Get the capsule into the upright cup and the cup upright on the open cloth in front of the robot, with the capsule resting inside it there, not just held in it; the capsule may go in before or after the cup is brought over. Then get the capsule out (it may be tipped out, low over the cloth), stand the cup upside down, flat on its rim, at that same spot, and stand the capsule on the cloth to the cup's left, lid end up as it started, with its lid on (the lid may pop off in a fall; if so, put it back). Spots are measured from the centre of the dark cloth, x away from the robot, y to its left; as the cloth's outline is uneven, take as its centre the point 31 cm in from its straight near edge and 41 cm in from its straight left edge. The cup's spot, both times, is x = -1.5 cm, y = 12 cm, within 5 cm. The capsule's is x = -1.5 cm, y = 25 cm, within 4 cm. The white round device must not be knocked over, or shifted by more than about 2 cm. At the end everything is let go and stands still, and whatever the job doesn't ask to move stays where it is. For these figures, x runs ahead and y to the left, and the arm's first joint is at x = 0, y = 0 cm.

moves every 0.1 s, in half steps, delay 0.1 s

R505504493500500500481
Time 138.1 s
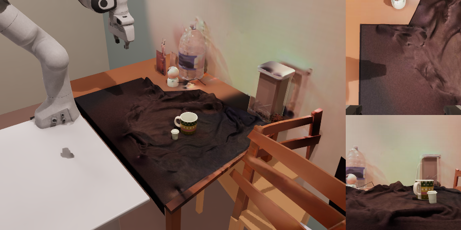C534 R442631595500600500558500418078e347545531

R512508485500500500481
R525520469500500500494
R536528458500500500509
R541534452
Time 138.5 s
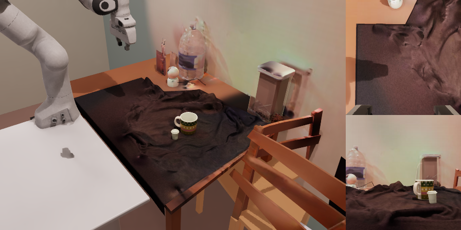C534 R446635590500600500557500418059e349544532

R541532452
R541530452
R541530450
R541532450
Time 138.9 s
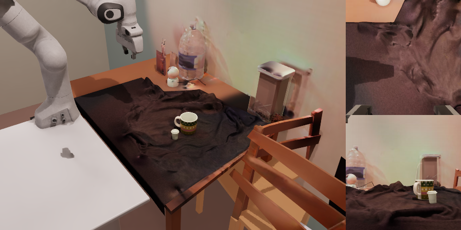C534 R455641580500600500557500418059e354542535

R541532452
R541530452
R541530452
R541530452
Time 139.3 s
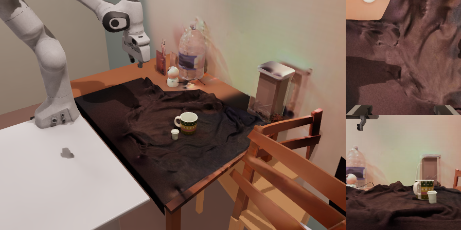C534 R462647571500600500557500418059e361541538

R543532452
R543532450
R543530450
R541530452
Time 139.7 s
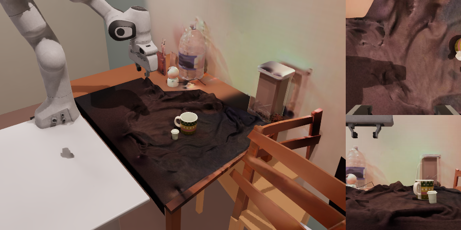C534 R470653561500600500557500418059e371539541

R540530453
R541532452
R541532450
R543532452
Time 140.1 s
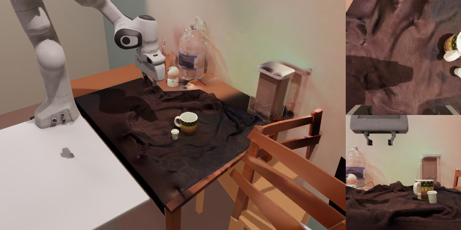C534 R479660549500600500557500418059e384540545

R542530454
R542530454
R541530452
R541532450
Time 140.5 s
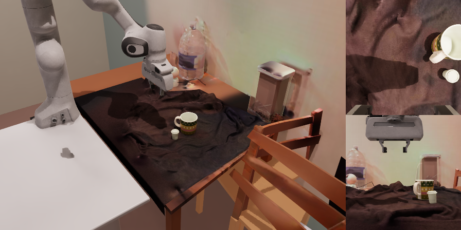C534 R487666539500600500557500418059e396543548

R541532452
R543532452
R542532454
R539536455
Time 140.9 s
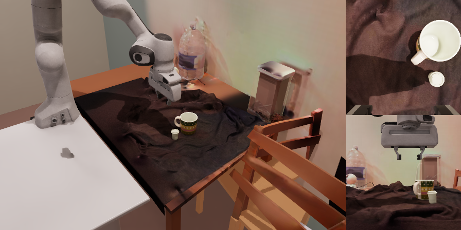C534 R495673528500600500557500418059e408547551

R538540459
R534544464
R529544471
R520534482
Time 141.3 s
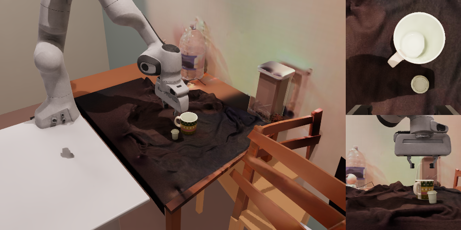C534 R502681520500600500557500418059e419553551

R516526487
R513520488
R512522485
R511520489
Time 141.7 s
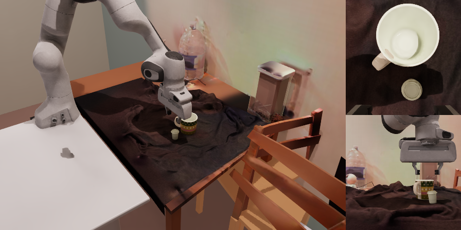C534 R504686517500600500557500418059e424557550

R509514493
R507510494
R507512494
R509514495
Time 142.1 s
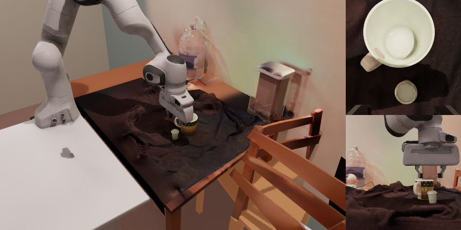C534 R505688516500600500557500418059e427559550

R509514495
R506510496
R503504499
hold
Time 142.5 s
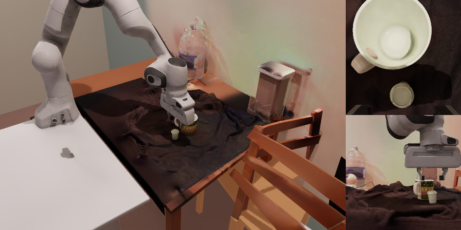C534 R506690515500600500557500418059e428561549

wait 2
R500508500
R499514497
R496526499
R496530499
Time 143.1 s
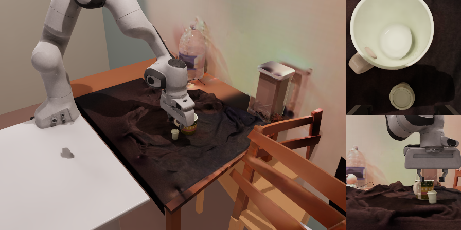C534 R506693515500600500557500418059e430562549

R498528499
R500522500
R500516500
R500516500
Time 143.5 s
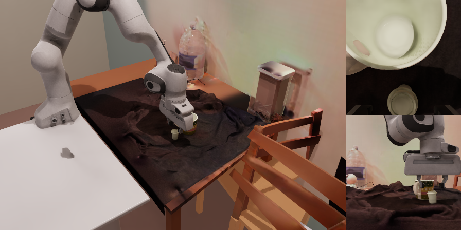C534 R505698515500600500557500418059e432564548

R500516500
R500512500
R500510500
R500510500
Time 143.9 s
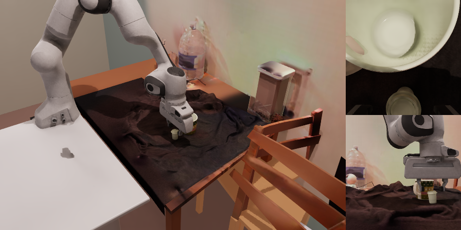C534 R505700515500600500557500418059e433566548

R502508501500500500495
R502504501500500500495
R502500501500500500493
R500500500500500500493
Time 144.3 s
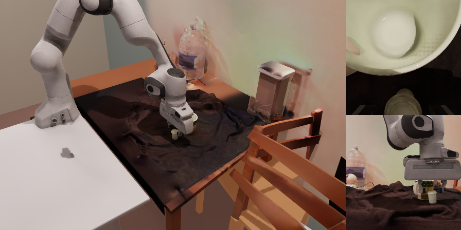C534 R506701515500600500557500418050e434567548

R500500500500500500495
R500500500500500500493
R500500500500500500493
R500500500500500500493
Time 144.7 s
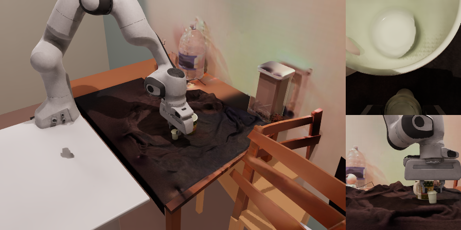C534 R506701515500600500557500418035e434567548

R500500500500500500493
R500500500500500500495
R498488499500500500495
R498476499500500500506
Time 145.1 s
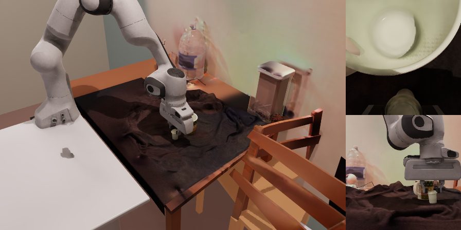C534 R506701515500600500557500418035e433566548

R498446499
R496424500
R497414503
R497418503501504503500
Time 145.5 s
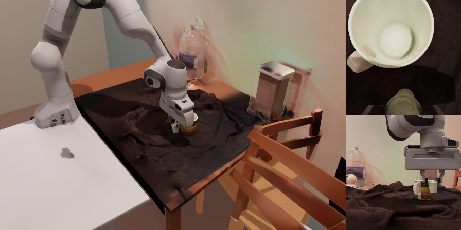C534 R506690515501600500558500418035e428561548

R506444507499514502500
R513462511499522502500
R520488521497530501500
R523496522499536502500
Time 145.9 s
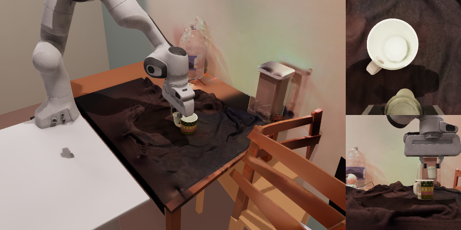C534 R508679517500600501547501412035e422555550

R526500521499536502500
R526500521499536502500
R526498521500536500500
R525498523500536500500
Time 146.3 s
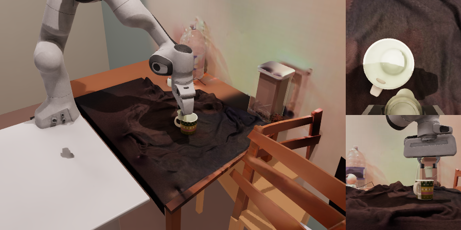C534 R513678521500600501521501402035e424557553

R524498520499534502500
R523498518497530501500
R516498513497522501500
R511500511500518500500
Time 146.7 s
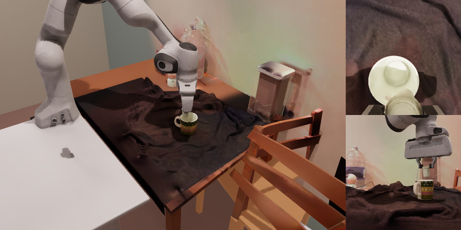C534 R518678526500600500496500400035e426559556

R510500508500518500500
R512498509500516500500
R511500511499516502500
R508498507499510502500
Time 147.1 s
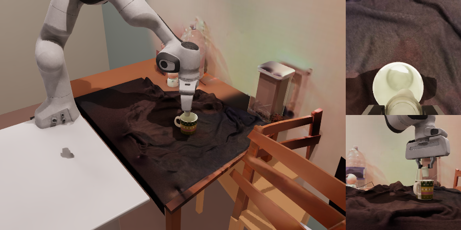C534 R520678528500600501484501401035e427560557

R507498503499508502500
R507498505500510500500
R505500504500506500500
hold
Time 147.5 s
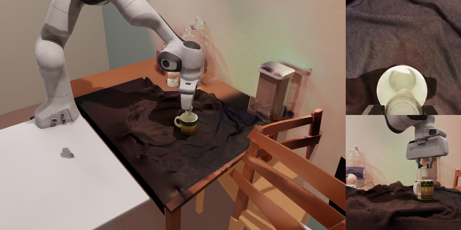C534 R521678529500600501479501402035e428561558

hold
hold
hold
hold
hold
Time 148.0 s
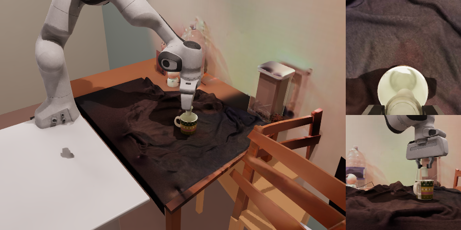C534 R521678529500600500478500402035e428561559

R500510500
R500518500
R502534501
R503536503
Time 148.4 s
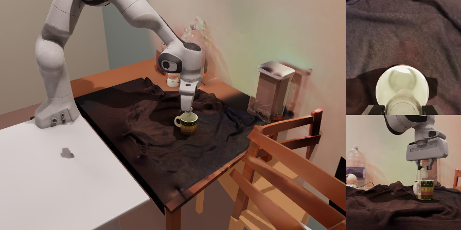C534 R521681529499600500478500402035e430563559

R502534501
R502520501
R503516499
R502516501
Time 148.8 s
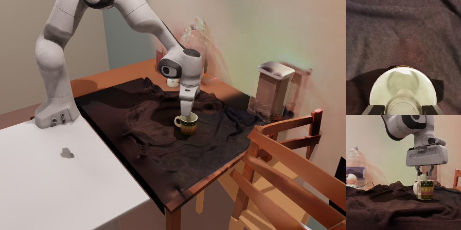C534 R521686529500600500478500402035e432565559

R502518501
R502516501
R503512499
R501512498
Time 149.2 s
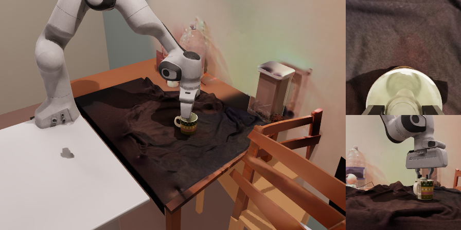C534 R521690529500600500478500402035e434567559

R503510499
R502506501501500498514
R502502501501500498507
hold
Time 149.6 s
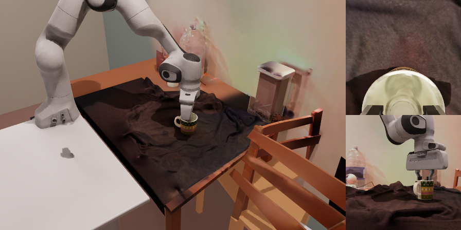C534 R521691529500600500478500402044e434568559

hold
hold
hold
hold
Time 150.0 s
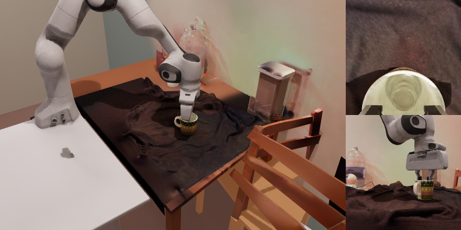C534 R521691529500600500478500402039e434568559

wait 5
R499490502
R497482501
R479478505499500502507
R460484508499500502507
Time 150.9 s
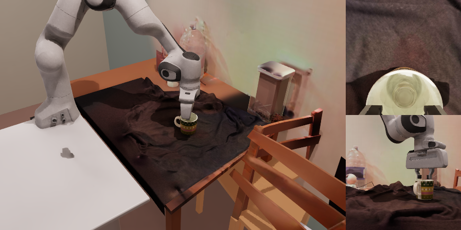C534 R520688529500600501479501402041e432566559

R469492507497500501505
R476498508
R477502504
R470502505
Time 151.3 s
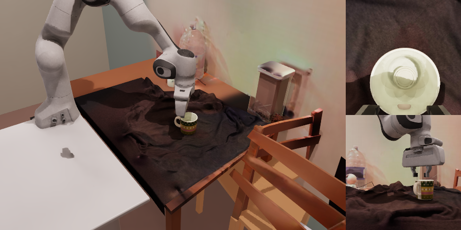C534 R515688531500600500479500402045e429562559

R475498503
R481498503
R491500501
R491500501
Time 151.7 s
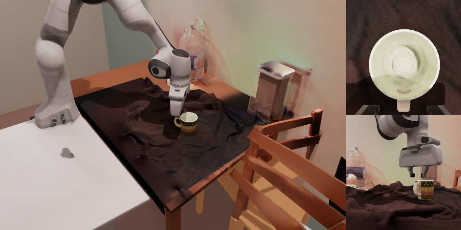C534 R510688532500600500479500402045e427560559

R488500502
R484500502
R484500502
R491500501
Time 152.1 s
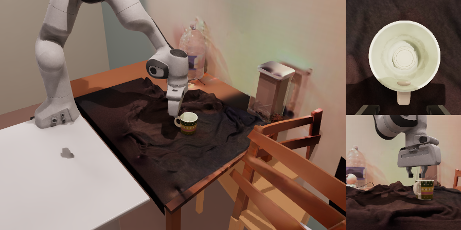C534 R508688532500600500479500402045e426559559

hold
hold
hold
hold
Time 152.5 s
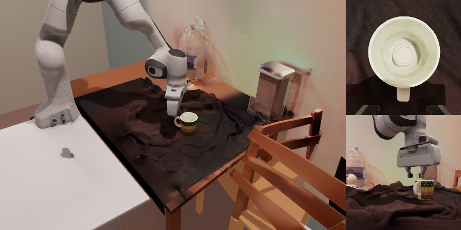C534 R507688532500600500479500402045e425559559

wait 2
R500506500
R500512500
R500526500500502500500
R504532501
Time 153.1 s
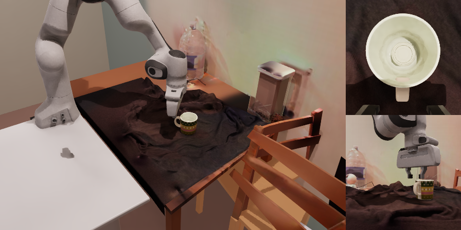C534 R507689532499600499478499402045e426560560

R503530499
R503522499
R502516501
R502516501
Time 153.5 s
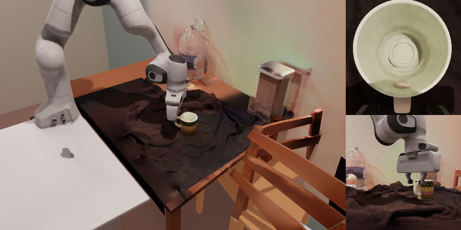C534 R507695532499600499478499403045e429563560

R504516501
R503514499
R503514499
R503514499
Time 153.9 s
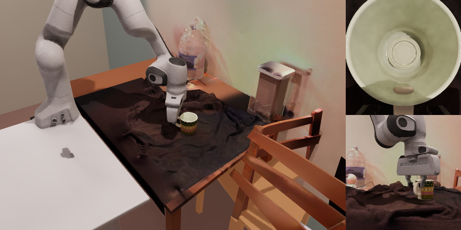C534 R507698532499600499478499403045e431564560

R502510501501502498460
R502504501501502498460
R502500501501500498470
R500500500500500500485
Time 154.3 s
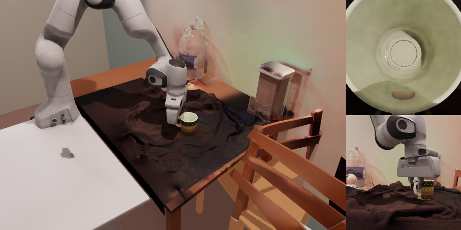C534 R507699532500600499477499403016e431565560

R500500500500500500485
R500500500500500500485
R500492500
R500484500
R494468504502492501490
R490458504502486501490
R480460507500474500490
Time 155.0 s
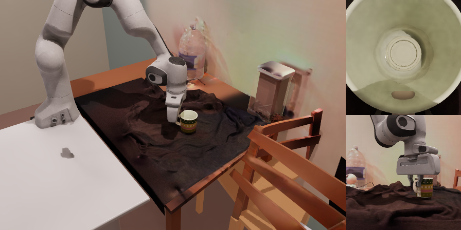C534 R506694533500600500482500402016e429562559

R473470509500466500490
R468480511500464500490
R472478511501462498490
R474480511501462498490
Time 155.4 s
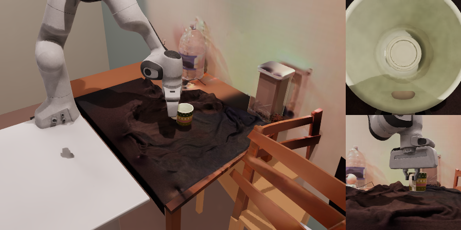C534 R501689535500600500510500400016e423557557

R476484512501464498490
R477492510500464500490
R479496511500462500490
R481498510500462500490
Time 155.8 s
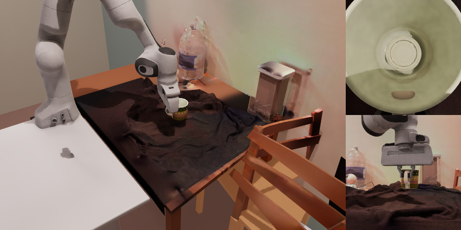C534 R496688537500600500534501406016e419553556

R483496510501464498490
R482498512501464498490
R483496515501462498490
R485498516500462500490
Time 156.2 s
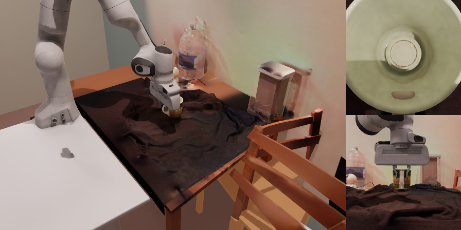C534 R492687540500600501562500421016e416552554

R485498516500464500490
R488498515500464500490
R487496516501462498490
R488496519501462498490
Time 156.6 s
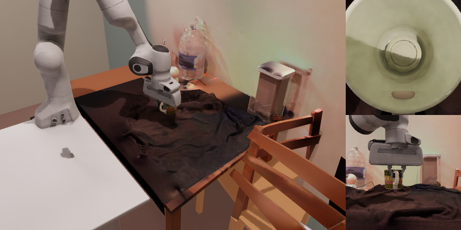C534 R489687544500600501581500442016e415551554

R490498520500464500490
R490498520500464500490
R492498520500462500490
R491496522500462500490
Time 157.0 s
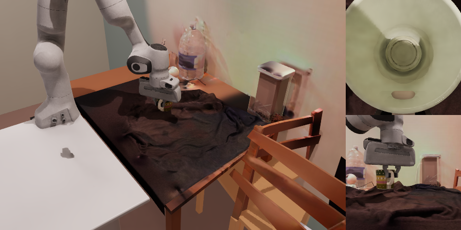C534 R488687548500600501593500463016e413550554

R490498524500464500490
R493498528501464498490
R492498527501462498490
R491498529500462500490
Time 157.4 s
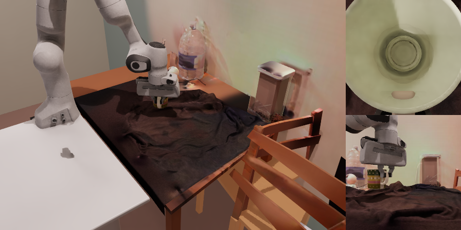C534 R486687554500600501600500491016e412549554

R493498529500464500490
R494500532500464500490
R492502531500462500490
R491506533500462500490
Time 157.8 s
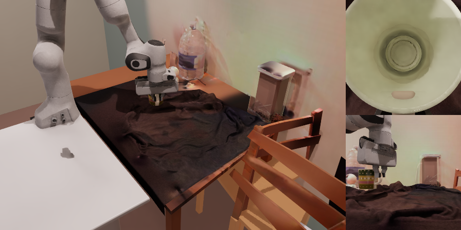C534 R484688561500600501597500523016e412549555

R490508535500464500490
R492512538500464500490
R492516538500462500490
R492516536500466500490
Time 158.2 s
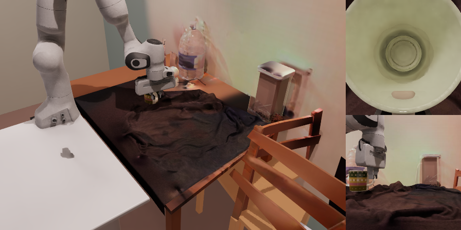C534 R483689568500600501589500546016e413550556

R493514529500472500490
R495510524500478500490
R497510518500482500490
R498510516500486500490
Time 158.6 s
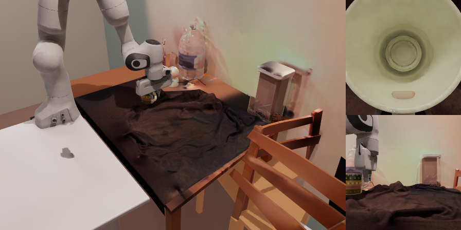C534 R481692574500600501578500563016e414551557

R499508513500490500490
R499506513500490500490
R498506510500490500490
R498510510500492500490
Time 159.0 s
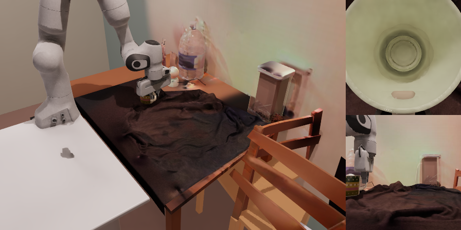C534 R480694577500600501572500569016e416552558

R500510506
R501506503
hold
hold
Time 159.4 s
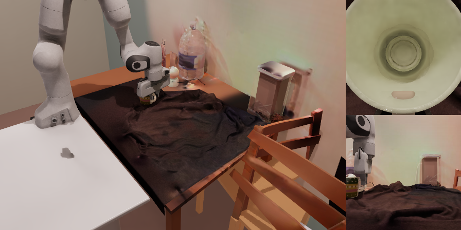C534 R480695578500600501570499571016e417553559

hold
R500504500
R500506500
R500510500
R502510501
R500510500
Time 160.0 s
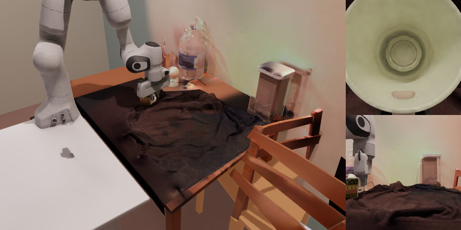C534 R480696578500600501570500571016e418553559

R500510500
R501510498
R500500500
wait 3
R500500500500500500518
R500500500500500500518
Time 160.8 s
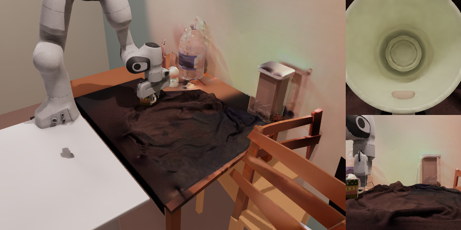C534 R480697578500600501570500571016e419554559

R500500500500500500517
hold
hold
hold
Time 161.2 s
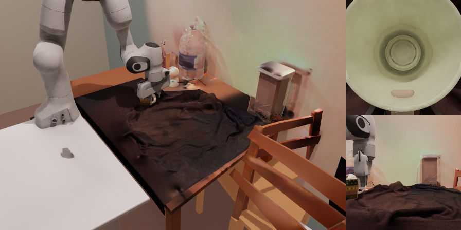C534 R480697578500600501570499571030e419554559

hold
R500500500505500504500
R500502500508500507500
R500502500517500517500
R501502503523500524500
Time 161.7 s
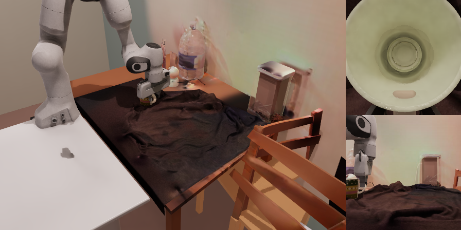C534 R479697578494600506571500571030e420554555

R502502505529498529500
R503502503530498527500
R500504506530500527500
R502502505528500526500
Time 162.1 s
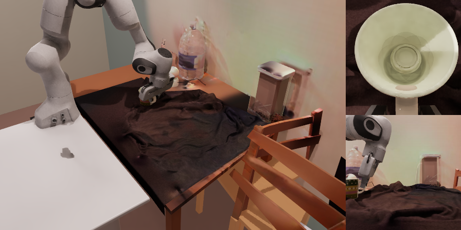C534 R479698578476595523570500571030e423557548

R502500505528500528500
R504500506529500529500
R503500503528500526500
R503500503529500524500
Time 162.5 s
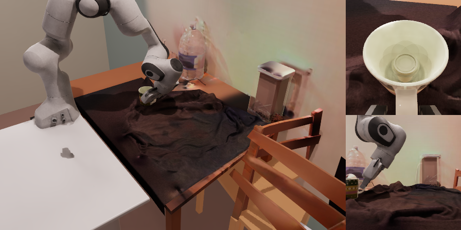C534 R479698579458582540570501571030e429562540

R503498503521500517500
R504498506515500512500
R502498505505500504470
R502498505502500501470
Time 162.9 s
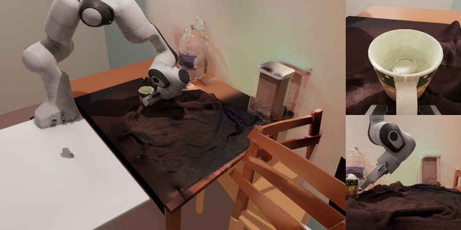C534 R479698579449570549570501572017e433567535

R503498503501500498483
R501498503501500498485
R502500501501500498485
R502500501500500500485
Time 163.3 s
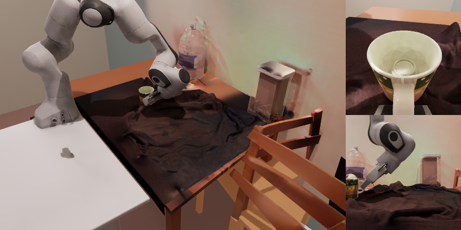C534 R479698579449571549570500572016e433567536

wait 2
R498494506497500497490
R493488508494500493490
R482476519483500483490
R473466526477500476490
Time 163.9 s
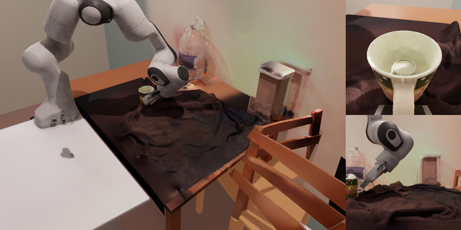C534 R479697580452574547570500571016e431565537

R465462534474500473490
R463464533474500474490
R466474527474502474490
R465476529474500473490
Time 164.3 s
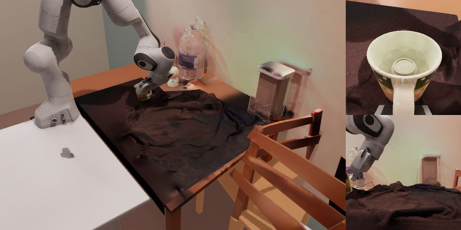C534 R472689587470591530570500571016e417552548

R462478532472500472490
R463480533472500474490
R463482533472500474490
R464484531472502474490
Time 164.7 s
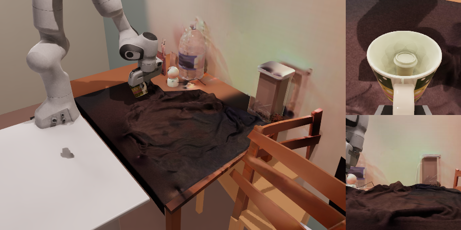C534 R465685594486598514570499572016e406546556

R462486530472502472490
R462488532472500472490
R466492532472500472490
R468492532472500472490
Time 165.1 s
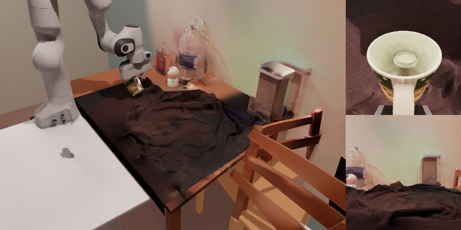C534 R456683602508599493570500572016e397544561

R464494535471500469490
R464492537471502469490
R466498538473502470490
R469502535474500473490
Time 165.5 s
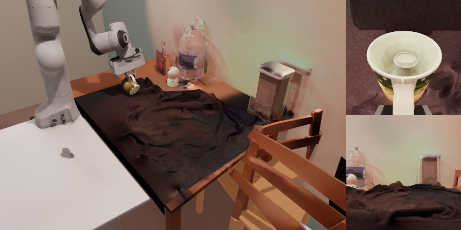C534 R448682609527592473570500571016e394544565

R482504523485500483490
R486504518488500487490
R490502515486500486490
R481506521485500483490
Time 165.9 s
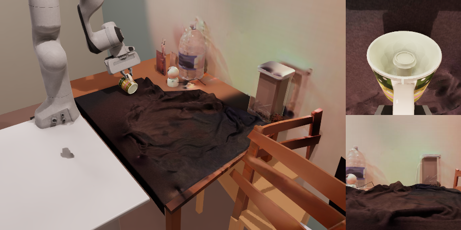C534 R444683613536586465570500572016e395545569

R482506523488500487490
R500500506494500493490
R501500503495500496490
R495502507494500493490
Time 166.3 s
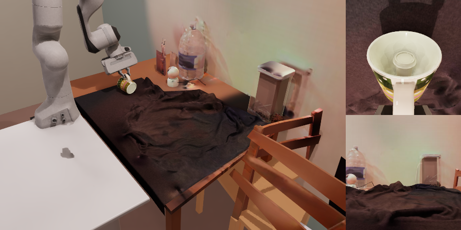C534 R441684616542581459570500572016e396547574

R492504510493500491490
R490504513493500491490
R494502509494500493490
R499500504495500496490
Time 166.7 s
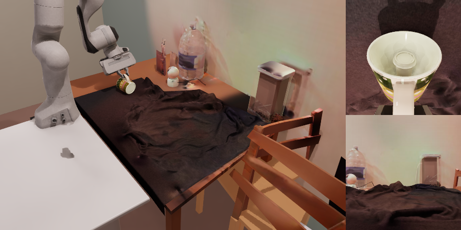C534 R439685618546577456570500572016e397548576

R500502504
R502500501499500497514
R502498501499500497511
R502498501499500497511
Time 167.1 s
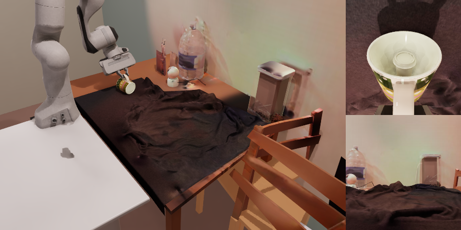C534 R439685618546576455570500571021e398548577

hold
hold
hold
hold
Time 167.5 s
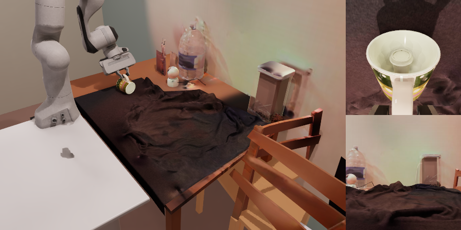C534 R439685619547576454570500571026e398548578

hold
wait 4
R500500500503500503500
R500502500508500507500
R501502498515500517500
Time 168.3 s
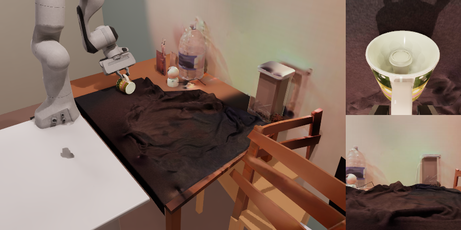C534 R439685619546577455570499571026e398548577

R501500496521500523500
R499498497526500527500
R499500497526500527500
R497500497526500527500
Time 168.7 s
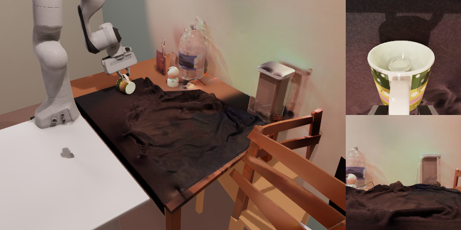C534 R439686619531590470570500571026e397546572

R499500497526500527500
R498498499528500528500
R498498499528500528500
R498498499528498528500
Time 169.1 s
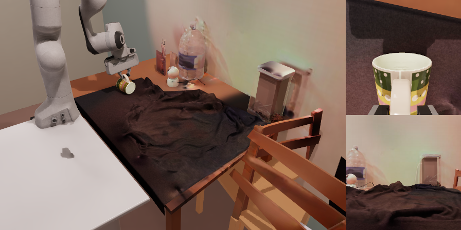C534 R439686619512599488570500571026e397545567

R496498500526498527500
R496498500526500526500
R497498503528500526500
R499498502528500528500
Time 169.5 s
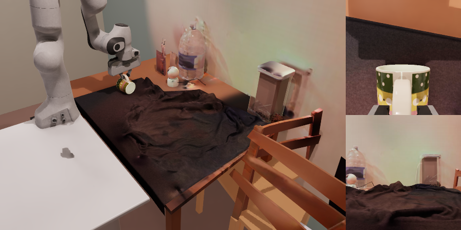C534 R439686619493600507570500571026e399545564

R499498502528500528500
R501496503528498528500
R499498502528500526500
R499498502528500526500
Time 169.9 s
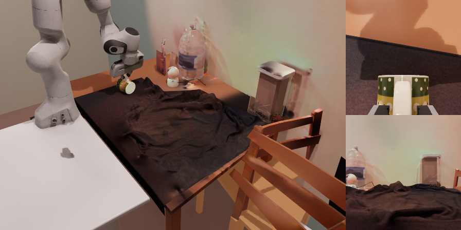C534 R439686619473593525570501571026e405546559

R502498501528500526500
R502498501528500526500
R502498501528500526500
R501498503525500525500
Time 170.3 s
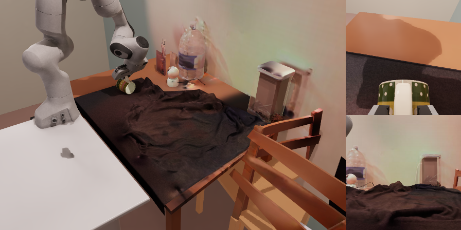C534 R438686619456579543570500572026e413550551

R502496501523500522500
R504498500518500516500
R503498499513500511500
R502500501505500504474
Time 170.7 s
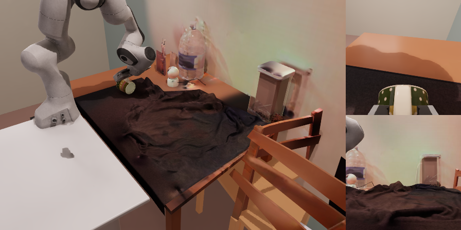C534 R439686619446566552570500571026e420554545

R501498503500500500474
R501500498499500497485
R501500498499500497485
R501500498501500498485
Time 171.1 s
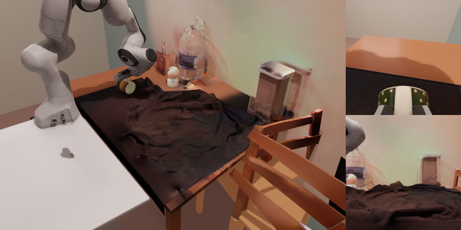C534 R439686619446566552570500572016e421555544

hold
hold
hold
hold
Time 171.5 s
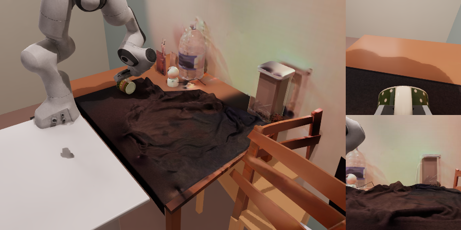C534 R439686619446566553570500572016e420554544

hold
R497496503495500496490
R493494506492500493490
R487490512484500485490
R479486520479500481490
R485486516479500481490
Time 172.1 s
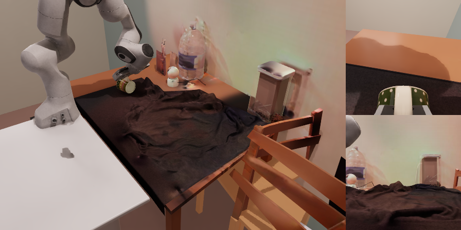C534 R437685620452574547570500572016e416551548

R490488509481500482490
R510496491488500487490
R521498480489500489490
R527498476488500491490
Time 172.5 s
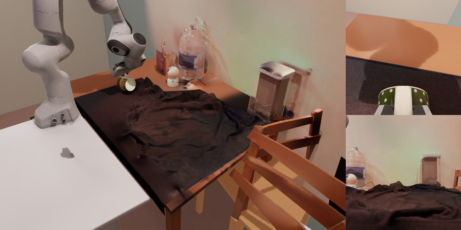C534 R437683620462584538570499572016e406546555

R527496474488500491490
R524498477488500491490
R525500475488500491490
R527500474489500489490
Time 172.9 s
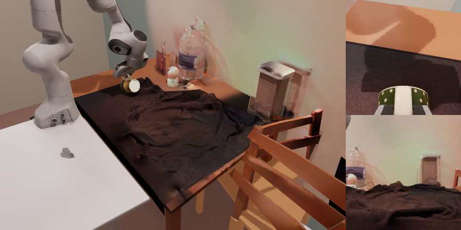C534 R444683614470590530570500571016e403545556

R527500474488500491490
R527498474488500491490
R527500476488498491490
R527500476486500486490
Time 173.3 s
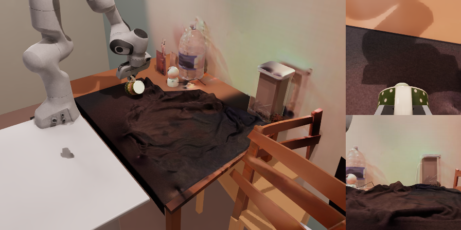C534 R450683608477594524570499572016e401545557

R525500475482500484490
R511500487489500489490
R511500489488500491490
R516502487487500489490
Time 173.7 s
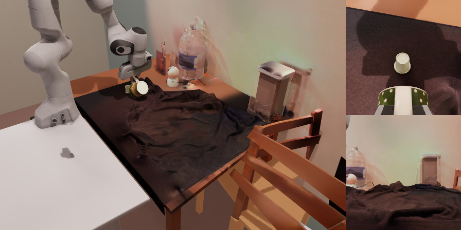C534 R453683605485598516570499571016e400544557

R517502485485500488490
R511502489488500491490
R511500489490500492490
R513500490490500492490
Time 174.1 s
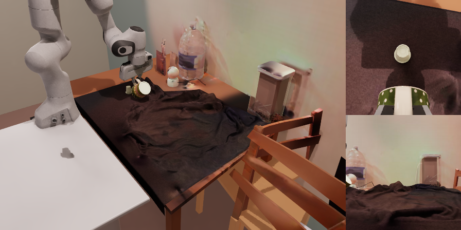C534 R456684602492599508570500572016e400544558

R510502491492500493490
R509502493492500493490
R507502492494500493490
R504502495
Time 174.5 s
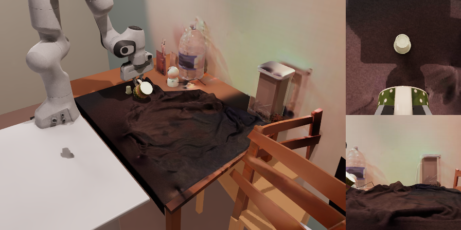C534 R458684600497600503570500572016e401544558

hold
hold
hold
R503500499495500496490
R505502498490500492490
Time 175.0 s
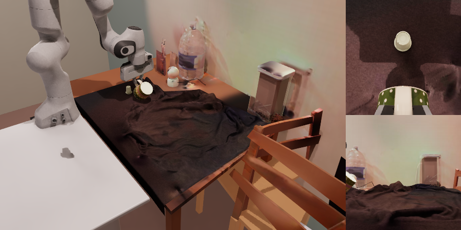C534 R458684600499600501570500572016e401545558

R509508493483500483490
R513512490477500476490
R514518486472500472490
R515520489472502472490
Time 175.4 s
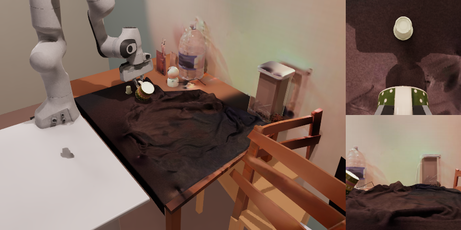C534 R459686598512599489569500572016e402545559

R514522493472502472490
R510524496472500472490
R505528498473500470490
R504528501473500470490
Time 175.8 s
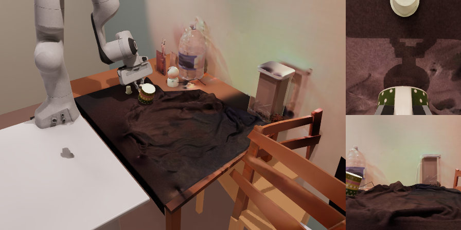C534 R461691596533589468570500572016e408549565

R501528503475500475490
R500524504480500479490
R502516505487500484490
R500512500491500490490
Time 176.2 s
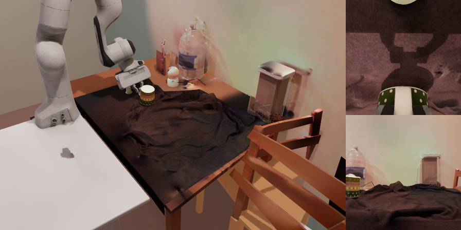C534 R461696597544579457570500572016e412553572

R502510501492500493490
R502510501493500491490
R499512504491500490490
R499510504492500493490
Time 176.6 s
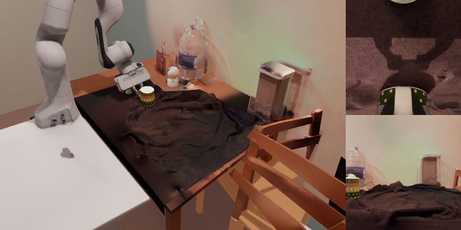C534 R460699597549573452570500572016e414555575

R502504501
R503502499
R501500496500500500528
R501500498500500500528
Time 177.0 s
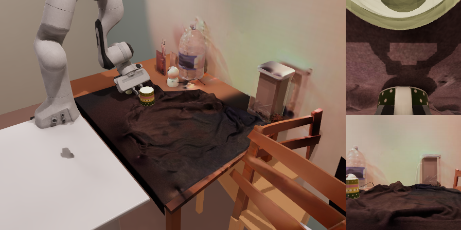C534 R460700598550571451570500572016e415557577

R501500498500500500526
R501500498500500500505
hold
hold
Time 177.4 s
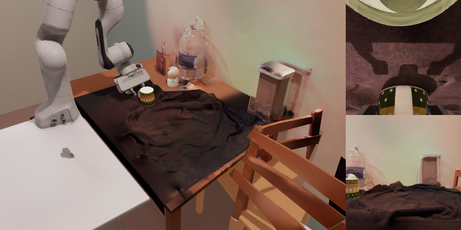C534 R460700598550571451570500572042e415557577

hold
hold
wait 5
R497494503500500500518
R493486506500500500518
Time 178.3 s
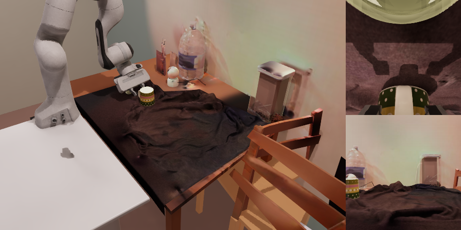C534 R460700598550571451570500572049e414556577

R483472517500500500510
R473464526
R460468536
R455476538
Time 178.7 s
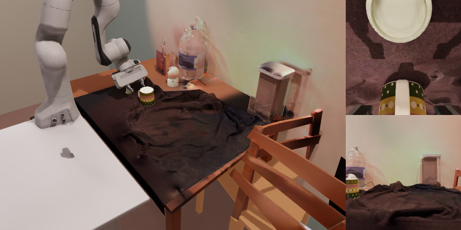C534 R455694603551572452569500572058e410553577

R457488539496502499500
R465492534495502496500
R473496526495502496500
R477502521495502496500
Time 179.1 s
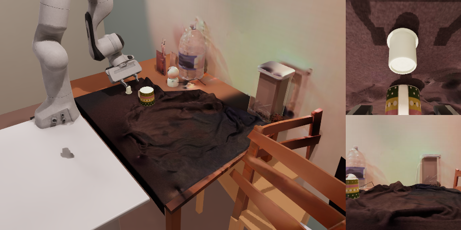C534 R448692610552569450570500572058e406552579

R482502519495502496500
R484502519495500496500
R485502516
R487502510496502499500
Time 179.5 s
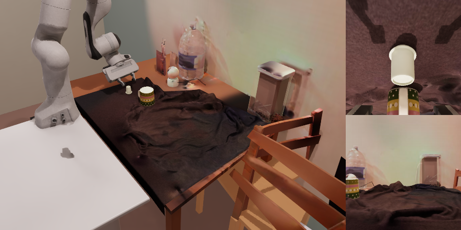C534 R444692613554567449570500572058e406554582

R493502508
R492500510497500497500
R489500511
R487502510497500497500
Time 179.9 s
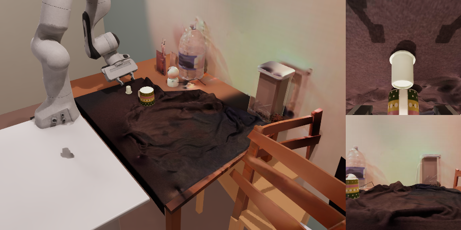C534 R443692615554566448570500572058e405554584

R493502506
hold
hold
hold
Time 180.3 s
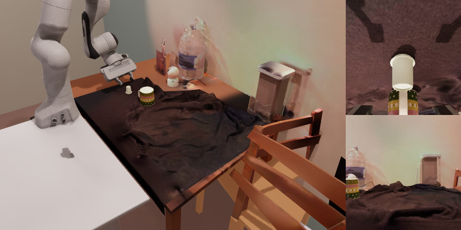C534 R442692615555565447570500572058e406555585

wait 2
R500508500
R501514498
R504526495497502501500
R507528494
R508524497
R504518500
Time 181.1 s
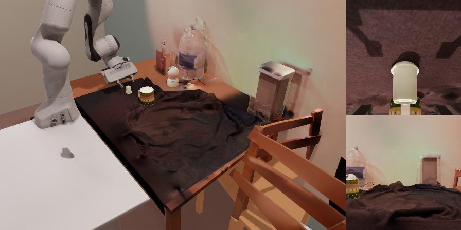C534 R442697614554564445571501571058e409558587

R502514501
R503518499
R503518497
R503512499
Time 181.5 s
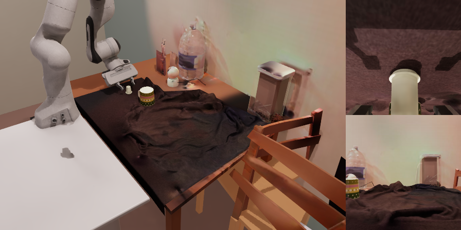C534 R443700614554564445571501571058e410560589

R502510501
R502510501
R502510501500498500495
R502504501500500500495
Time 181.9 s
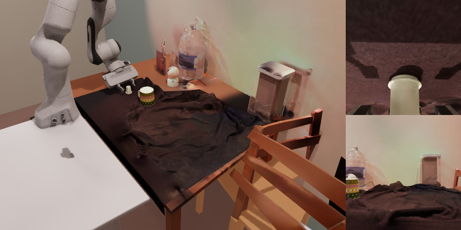C534 R443702614554564445570501571057e412561589

R499500502503500499493
R500500500503500499493
R498500499500498500493
R500500500500500500493
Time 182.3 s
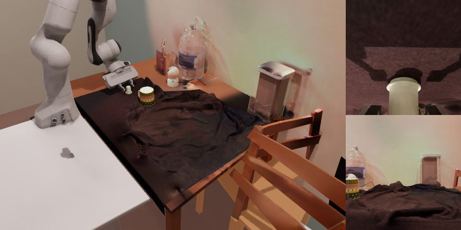C534 R443702614554564446570501571037e412562590

R500500500500500500493
R500500500500500500493
R500500500500500500493
R500500500500500500493
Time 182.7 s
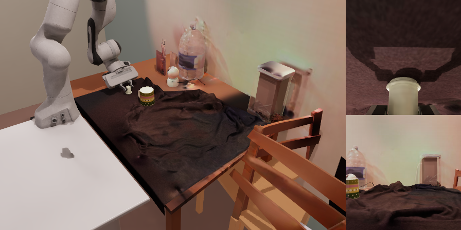C534 R443702614554564446570501571028e412562590

R500500500500500500493
R500500500500500500495
R500500500500500500495
R500500500500500500506
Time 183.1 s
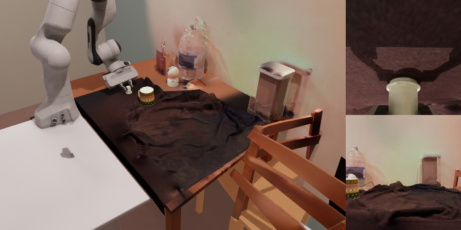C534 R443702614554564446570501571026e412561589

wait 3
R500496500502500501500
R500492500503500503500
R500488500511500511500
R499488502516500515500
R497492501522500521500
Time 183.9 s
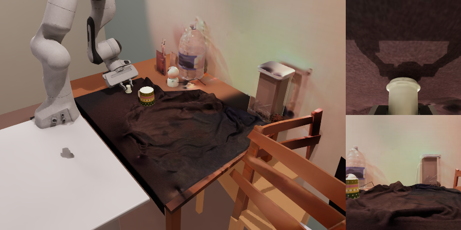C534 R443700614550571451570500571026e411559586

R492500503523498524500
R490504504526500527500
R492504503526500527500
R493504506526500527500
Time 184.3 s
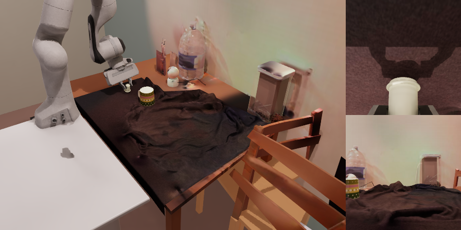C534 R442701616535587465570500571026e411555579

R493504506526500527500
R491504507526500527500
R491502507526500527500
R491502505526500527500
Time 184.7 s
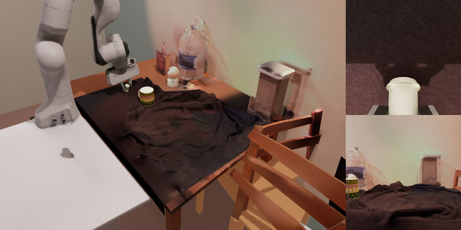C534 R440701617517597483570500571026e414554572

R493504508526500527500
R491506507528500528500
R491506507528500528500
R491502507525498529500
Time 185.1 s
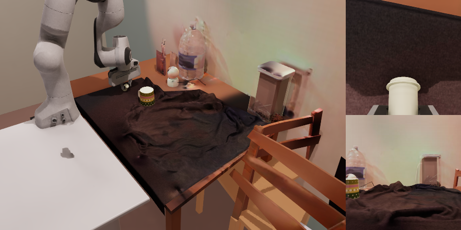C534 R439702619501600500570499571026e420556565

R491502507525498529500
R492502510527500530500
R490502509528500528500
R492500510528500528500
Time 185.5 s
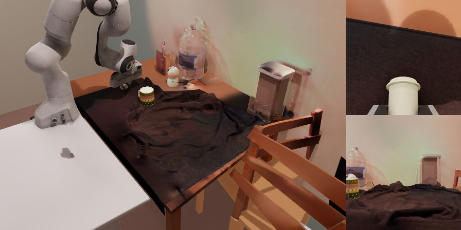C534 R436703620478595522570500571026e431565546

R494500510528500528500
R494500510528498528500
R494500510528498528500
R494498510528500528500
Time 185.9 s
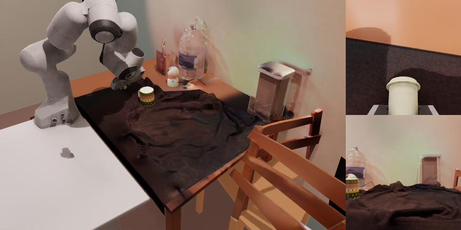C534 R435703621463585537570500571026e439579527

R496498511528500528500
R497502507523498524500
R500504506519498518500
R502506507509500510500
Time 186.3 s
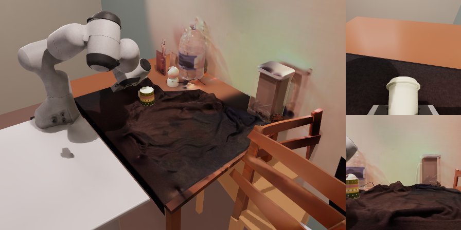C534 R433704623448569551570500571026e440596510

R500508506
R502508501
R502506501
R504506501
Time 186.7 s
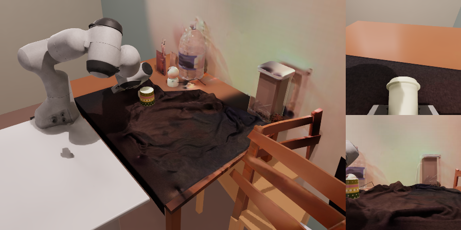C534 R433706623446566552570501571026e441601508

R502504501502500501531
R503502503502500501531
R501500503502500501521
hold
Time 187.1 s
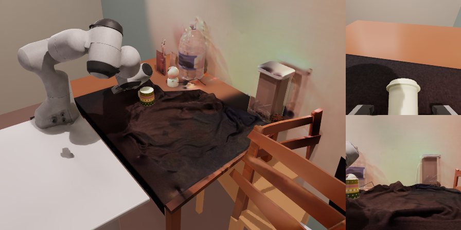C534 R433706623446566553570500571058e441601509

hold
hold
hold
hold
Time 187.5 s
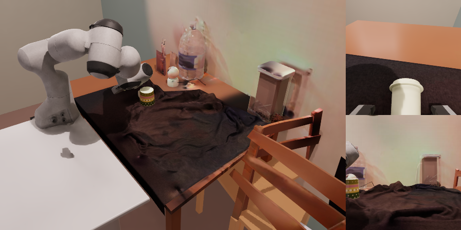C534 R433706623446566553570500571053e441601509

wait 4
R502494501496500494500
R502488501493500491500
R500476500481500482500
R497468501474500474500
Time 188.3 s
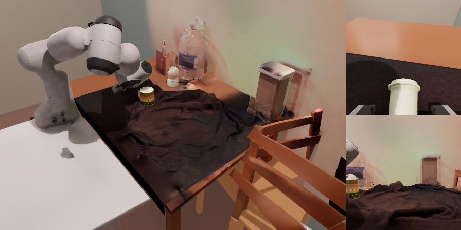C534 R434705623449569550570500571053e440596512

R497470501469500469500
R497478503471500469500
R497492503473500470500
R497498501473502470500
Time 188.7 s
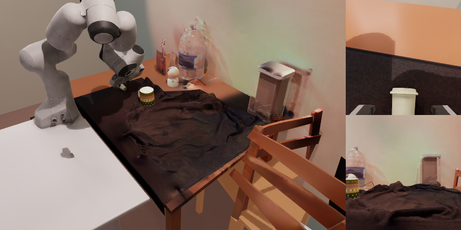C534 R434699623467589532569500572053e435572533

R494498504473502470500
R495496507473500470500
R497498503471500469500
R499498504473502470500
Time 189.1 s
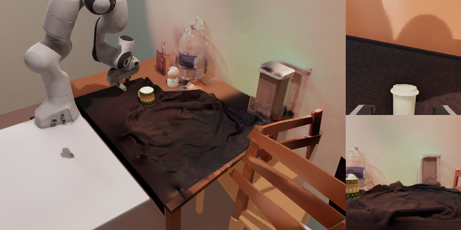C534 R433698624486598512569501572053e423558556

R496496505473502470500
R499496504473500470500
R501494503471500469500
R500494504473500470500
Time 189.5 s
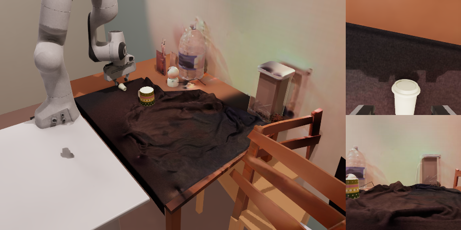C534 R432698624505600494570501572053e412552570

R500494504473500470500
R500494506475500471500
R498492506473500470500
R497492507473500470500
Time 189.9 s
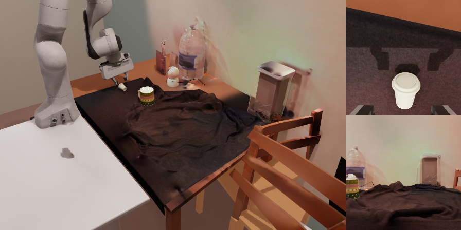C534 R432696625525593474570501572053e406551577

R497494507473500470500
R496496509475500471500
R499494508475500471500
R496494509477500471500
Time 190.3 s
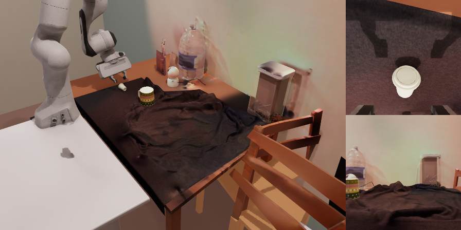C534 R431695625543579457570501571053e403554585

R499496508482500480500
R499498508490498487500
R503498503496500494500
hold
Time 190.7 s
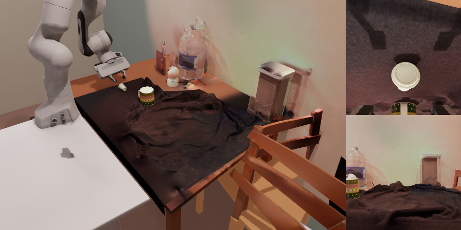C534 R430694626553567448570501571053e403557591

hold
hold
hold
hold
hold
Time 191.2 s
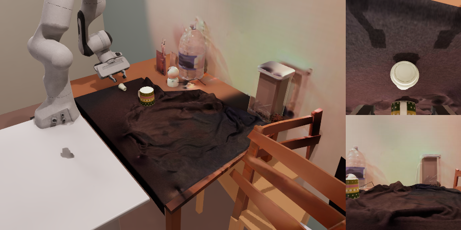C534 R430694627553567448570500572053e403558591

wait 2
R503508499
R503514497
R506530496502502501500
R507534498
R509530499502502501500
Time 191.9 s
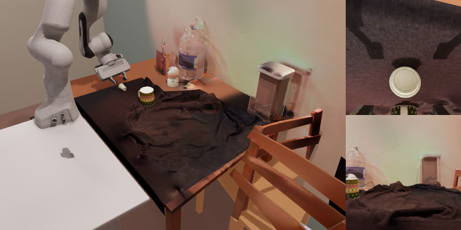C534 R431699626552567448571500571053e405560593

R504522500
R502516501
R500516500
R502516501
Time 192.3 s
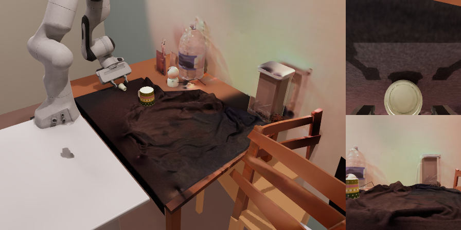C534 R432703626552568448571500570053e407563595

R502514501
R502514501
R501514503
R501508503500502500495
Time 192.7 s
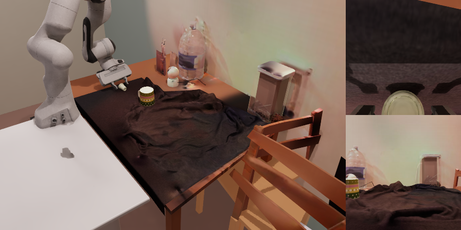C534 R432705626552568448571500570053e408565597

R500502500500502500495
R500498500500500500493
R498498499500500500493
R500498500500500500493
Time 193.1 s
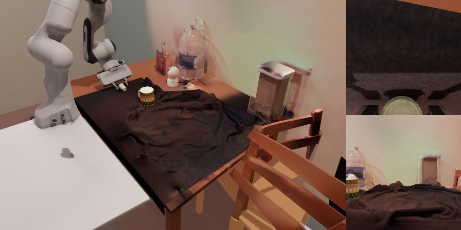C534 R432706626552568448572499570042e408565597

R500498500500500500493
R501498498500500500493
R499500497500500500495
R500500500500500500493
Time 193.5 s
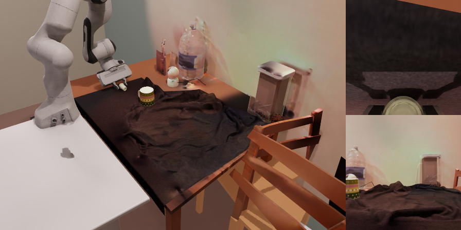C534 R432706626552568448571499570035e408565597

R500500500500500500506
hold
hold
hold
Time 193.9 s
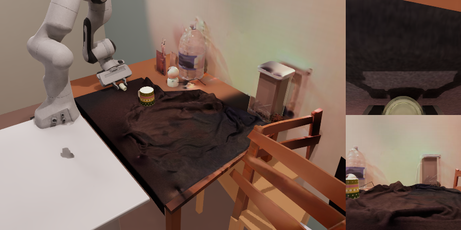C534 R432706626552568448571499570035e408564596

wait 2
R500498500
R500496500
R503490499503500503500
R503486499505500509500
R506484496515500517500
R509486493521500523500
R511488489526498527500
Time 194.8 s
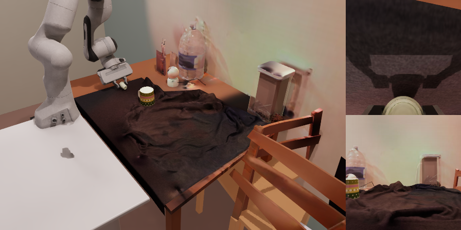C534 R433703626546575453572500570035e408561592

R513488488526498526500
R510492491526498526500
R512494492526500526500
R513496490526500527500
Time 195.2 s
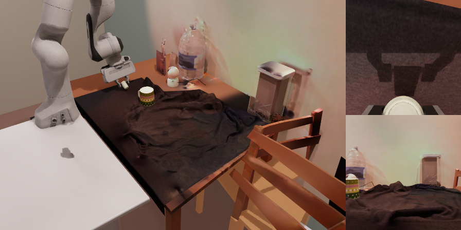C534 R436701624528592471571500570035e410555580

R515496489526498527500
R513496490526498526500
R513496490526500526500
R513496490524500527500
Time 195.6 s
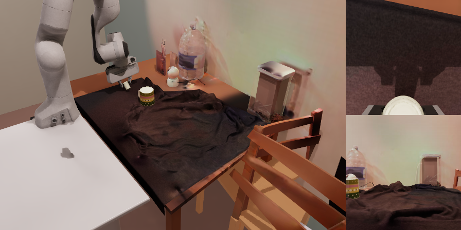C534 R439700622511599490571499571035e414554572

R512496492526498527500
R514498493526498527500
R513500490528500528500
R514500491528500528500
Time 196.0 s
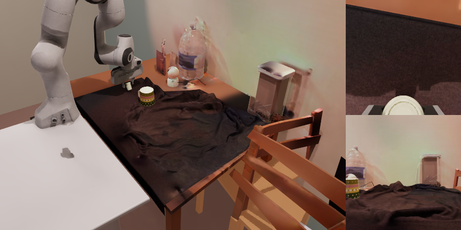C534 R442700619492599508571500571035e422557558

R514500493528498528500
R514500491526498527500
R516500493524498527500
R510500497515498517500
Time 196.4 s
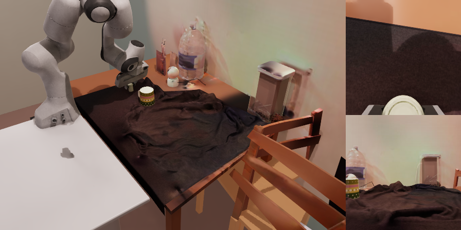C534 R445700617475594525570500571035e431564540

R506502500512498513500
R506500502513498511500
R510502497517500517500
R513508488514500514500
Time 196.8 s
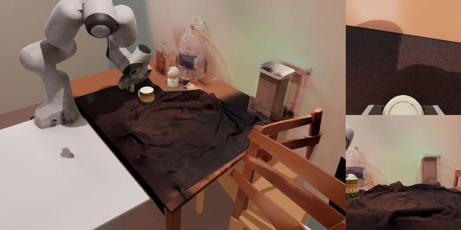C534 R446701617466588533570500571035e435572528

R506508496509500510500
R500504504
R500502506
R501502503500498500522
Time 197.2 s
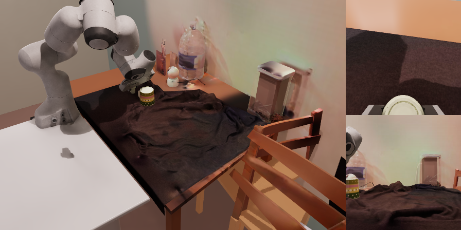C534 R447702616461584538570500571035e437578521

R500502500500500500522
R500502500500500500515
hold
hold
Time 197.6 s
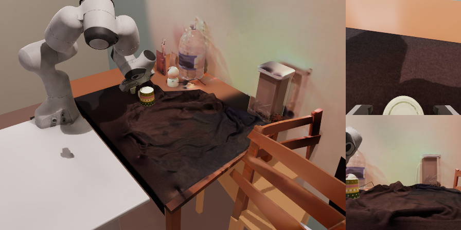C534 R447702616461584538570500571054e437578521

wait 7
R500494500
R500486500
R503466497
R506450491
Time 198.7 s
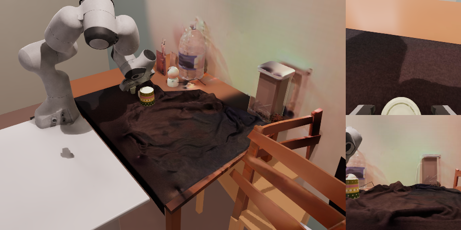C534 R448700616461584539570500571054e436577520

R508434484499500502524
R509428482499500502524
R512428481500498500513
R512432481
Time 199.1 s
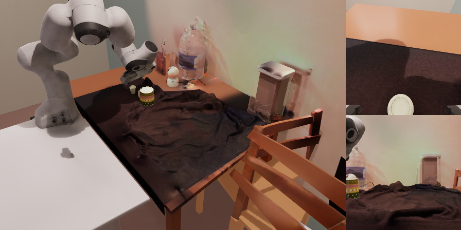C534 R450688614461583539570500571079e428571515

R508452486
R503470488
R498488495
R496494499
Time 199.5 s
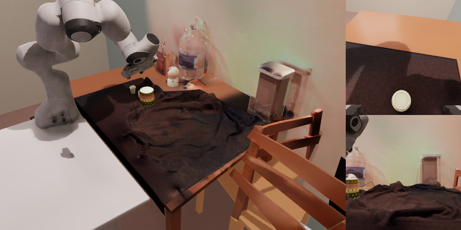C534 R452679612461583539570499572077e422567511

hold
hold
hold
hold
hold
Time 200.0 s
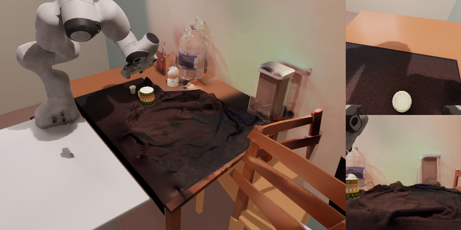C534 R452679612461583539570500572077e422567511

hold
hold
hold
hold
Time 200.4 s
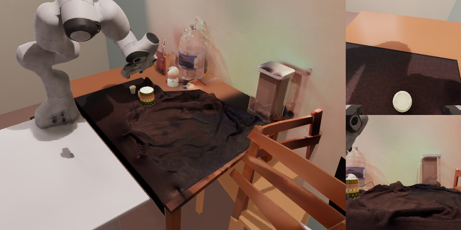C534 R452679611461584538570500572077e422567511

hold
hold
hold
hold
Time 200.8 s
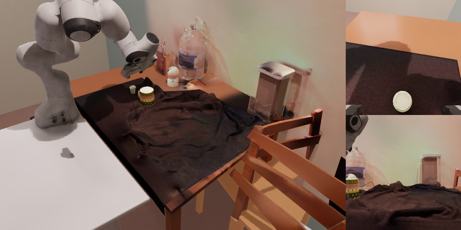C534 R452679611461584538570500572077e422567511

hold
hold
hold
hold
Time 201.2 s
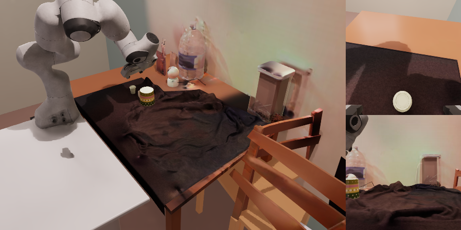C534 R452679611461584538570500572077e422567511

done
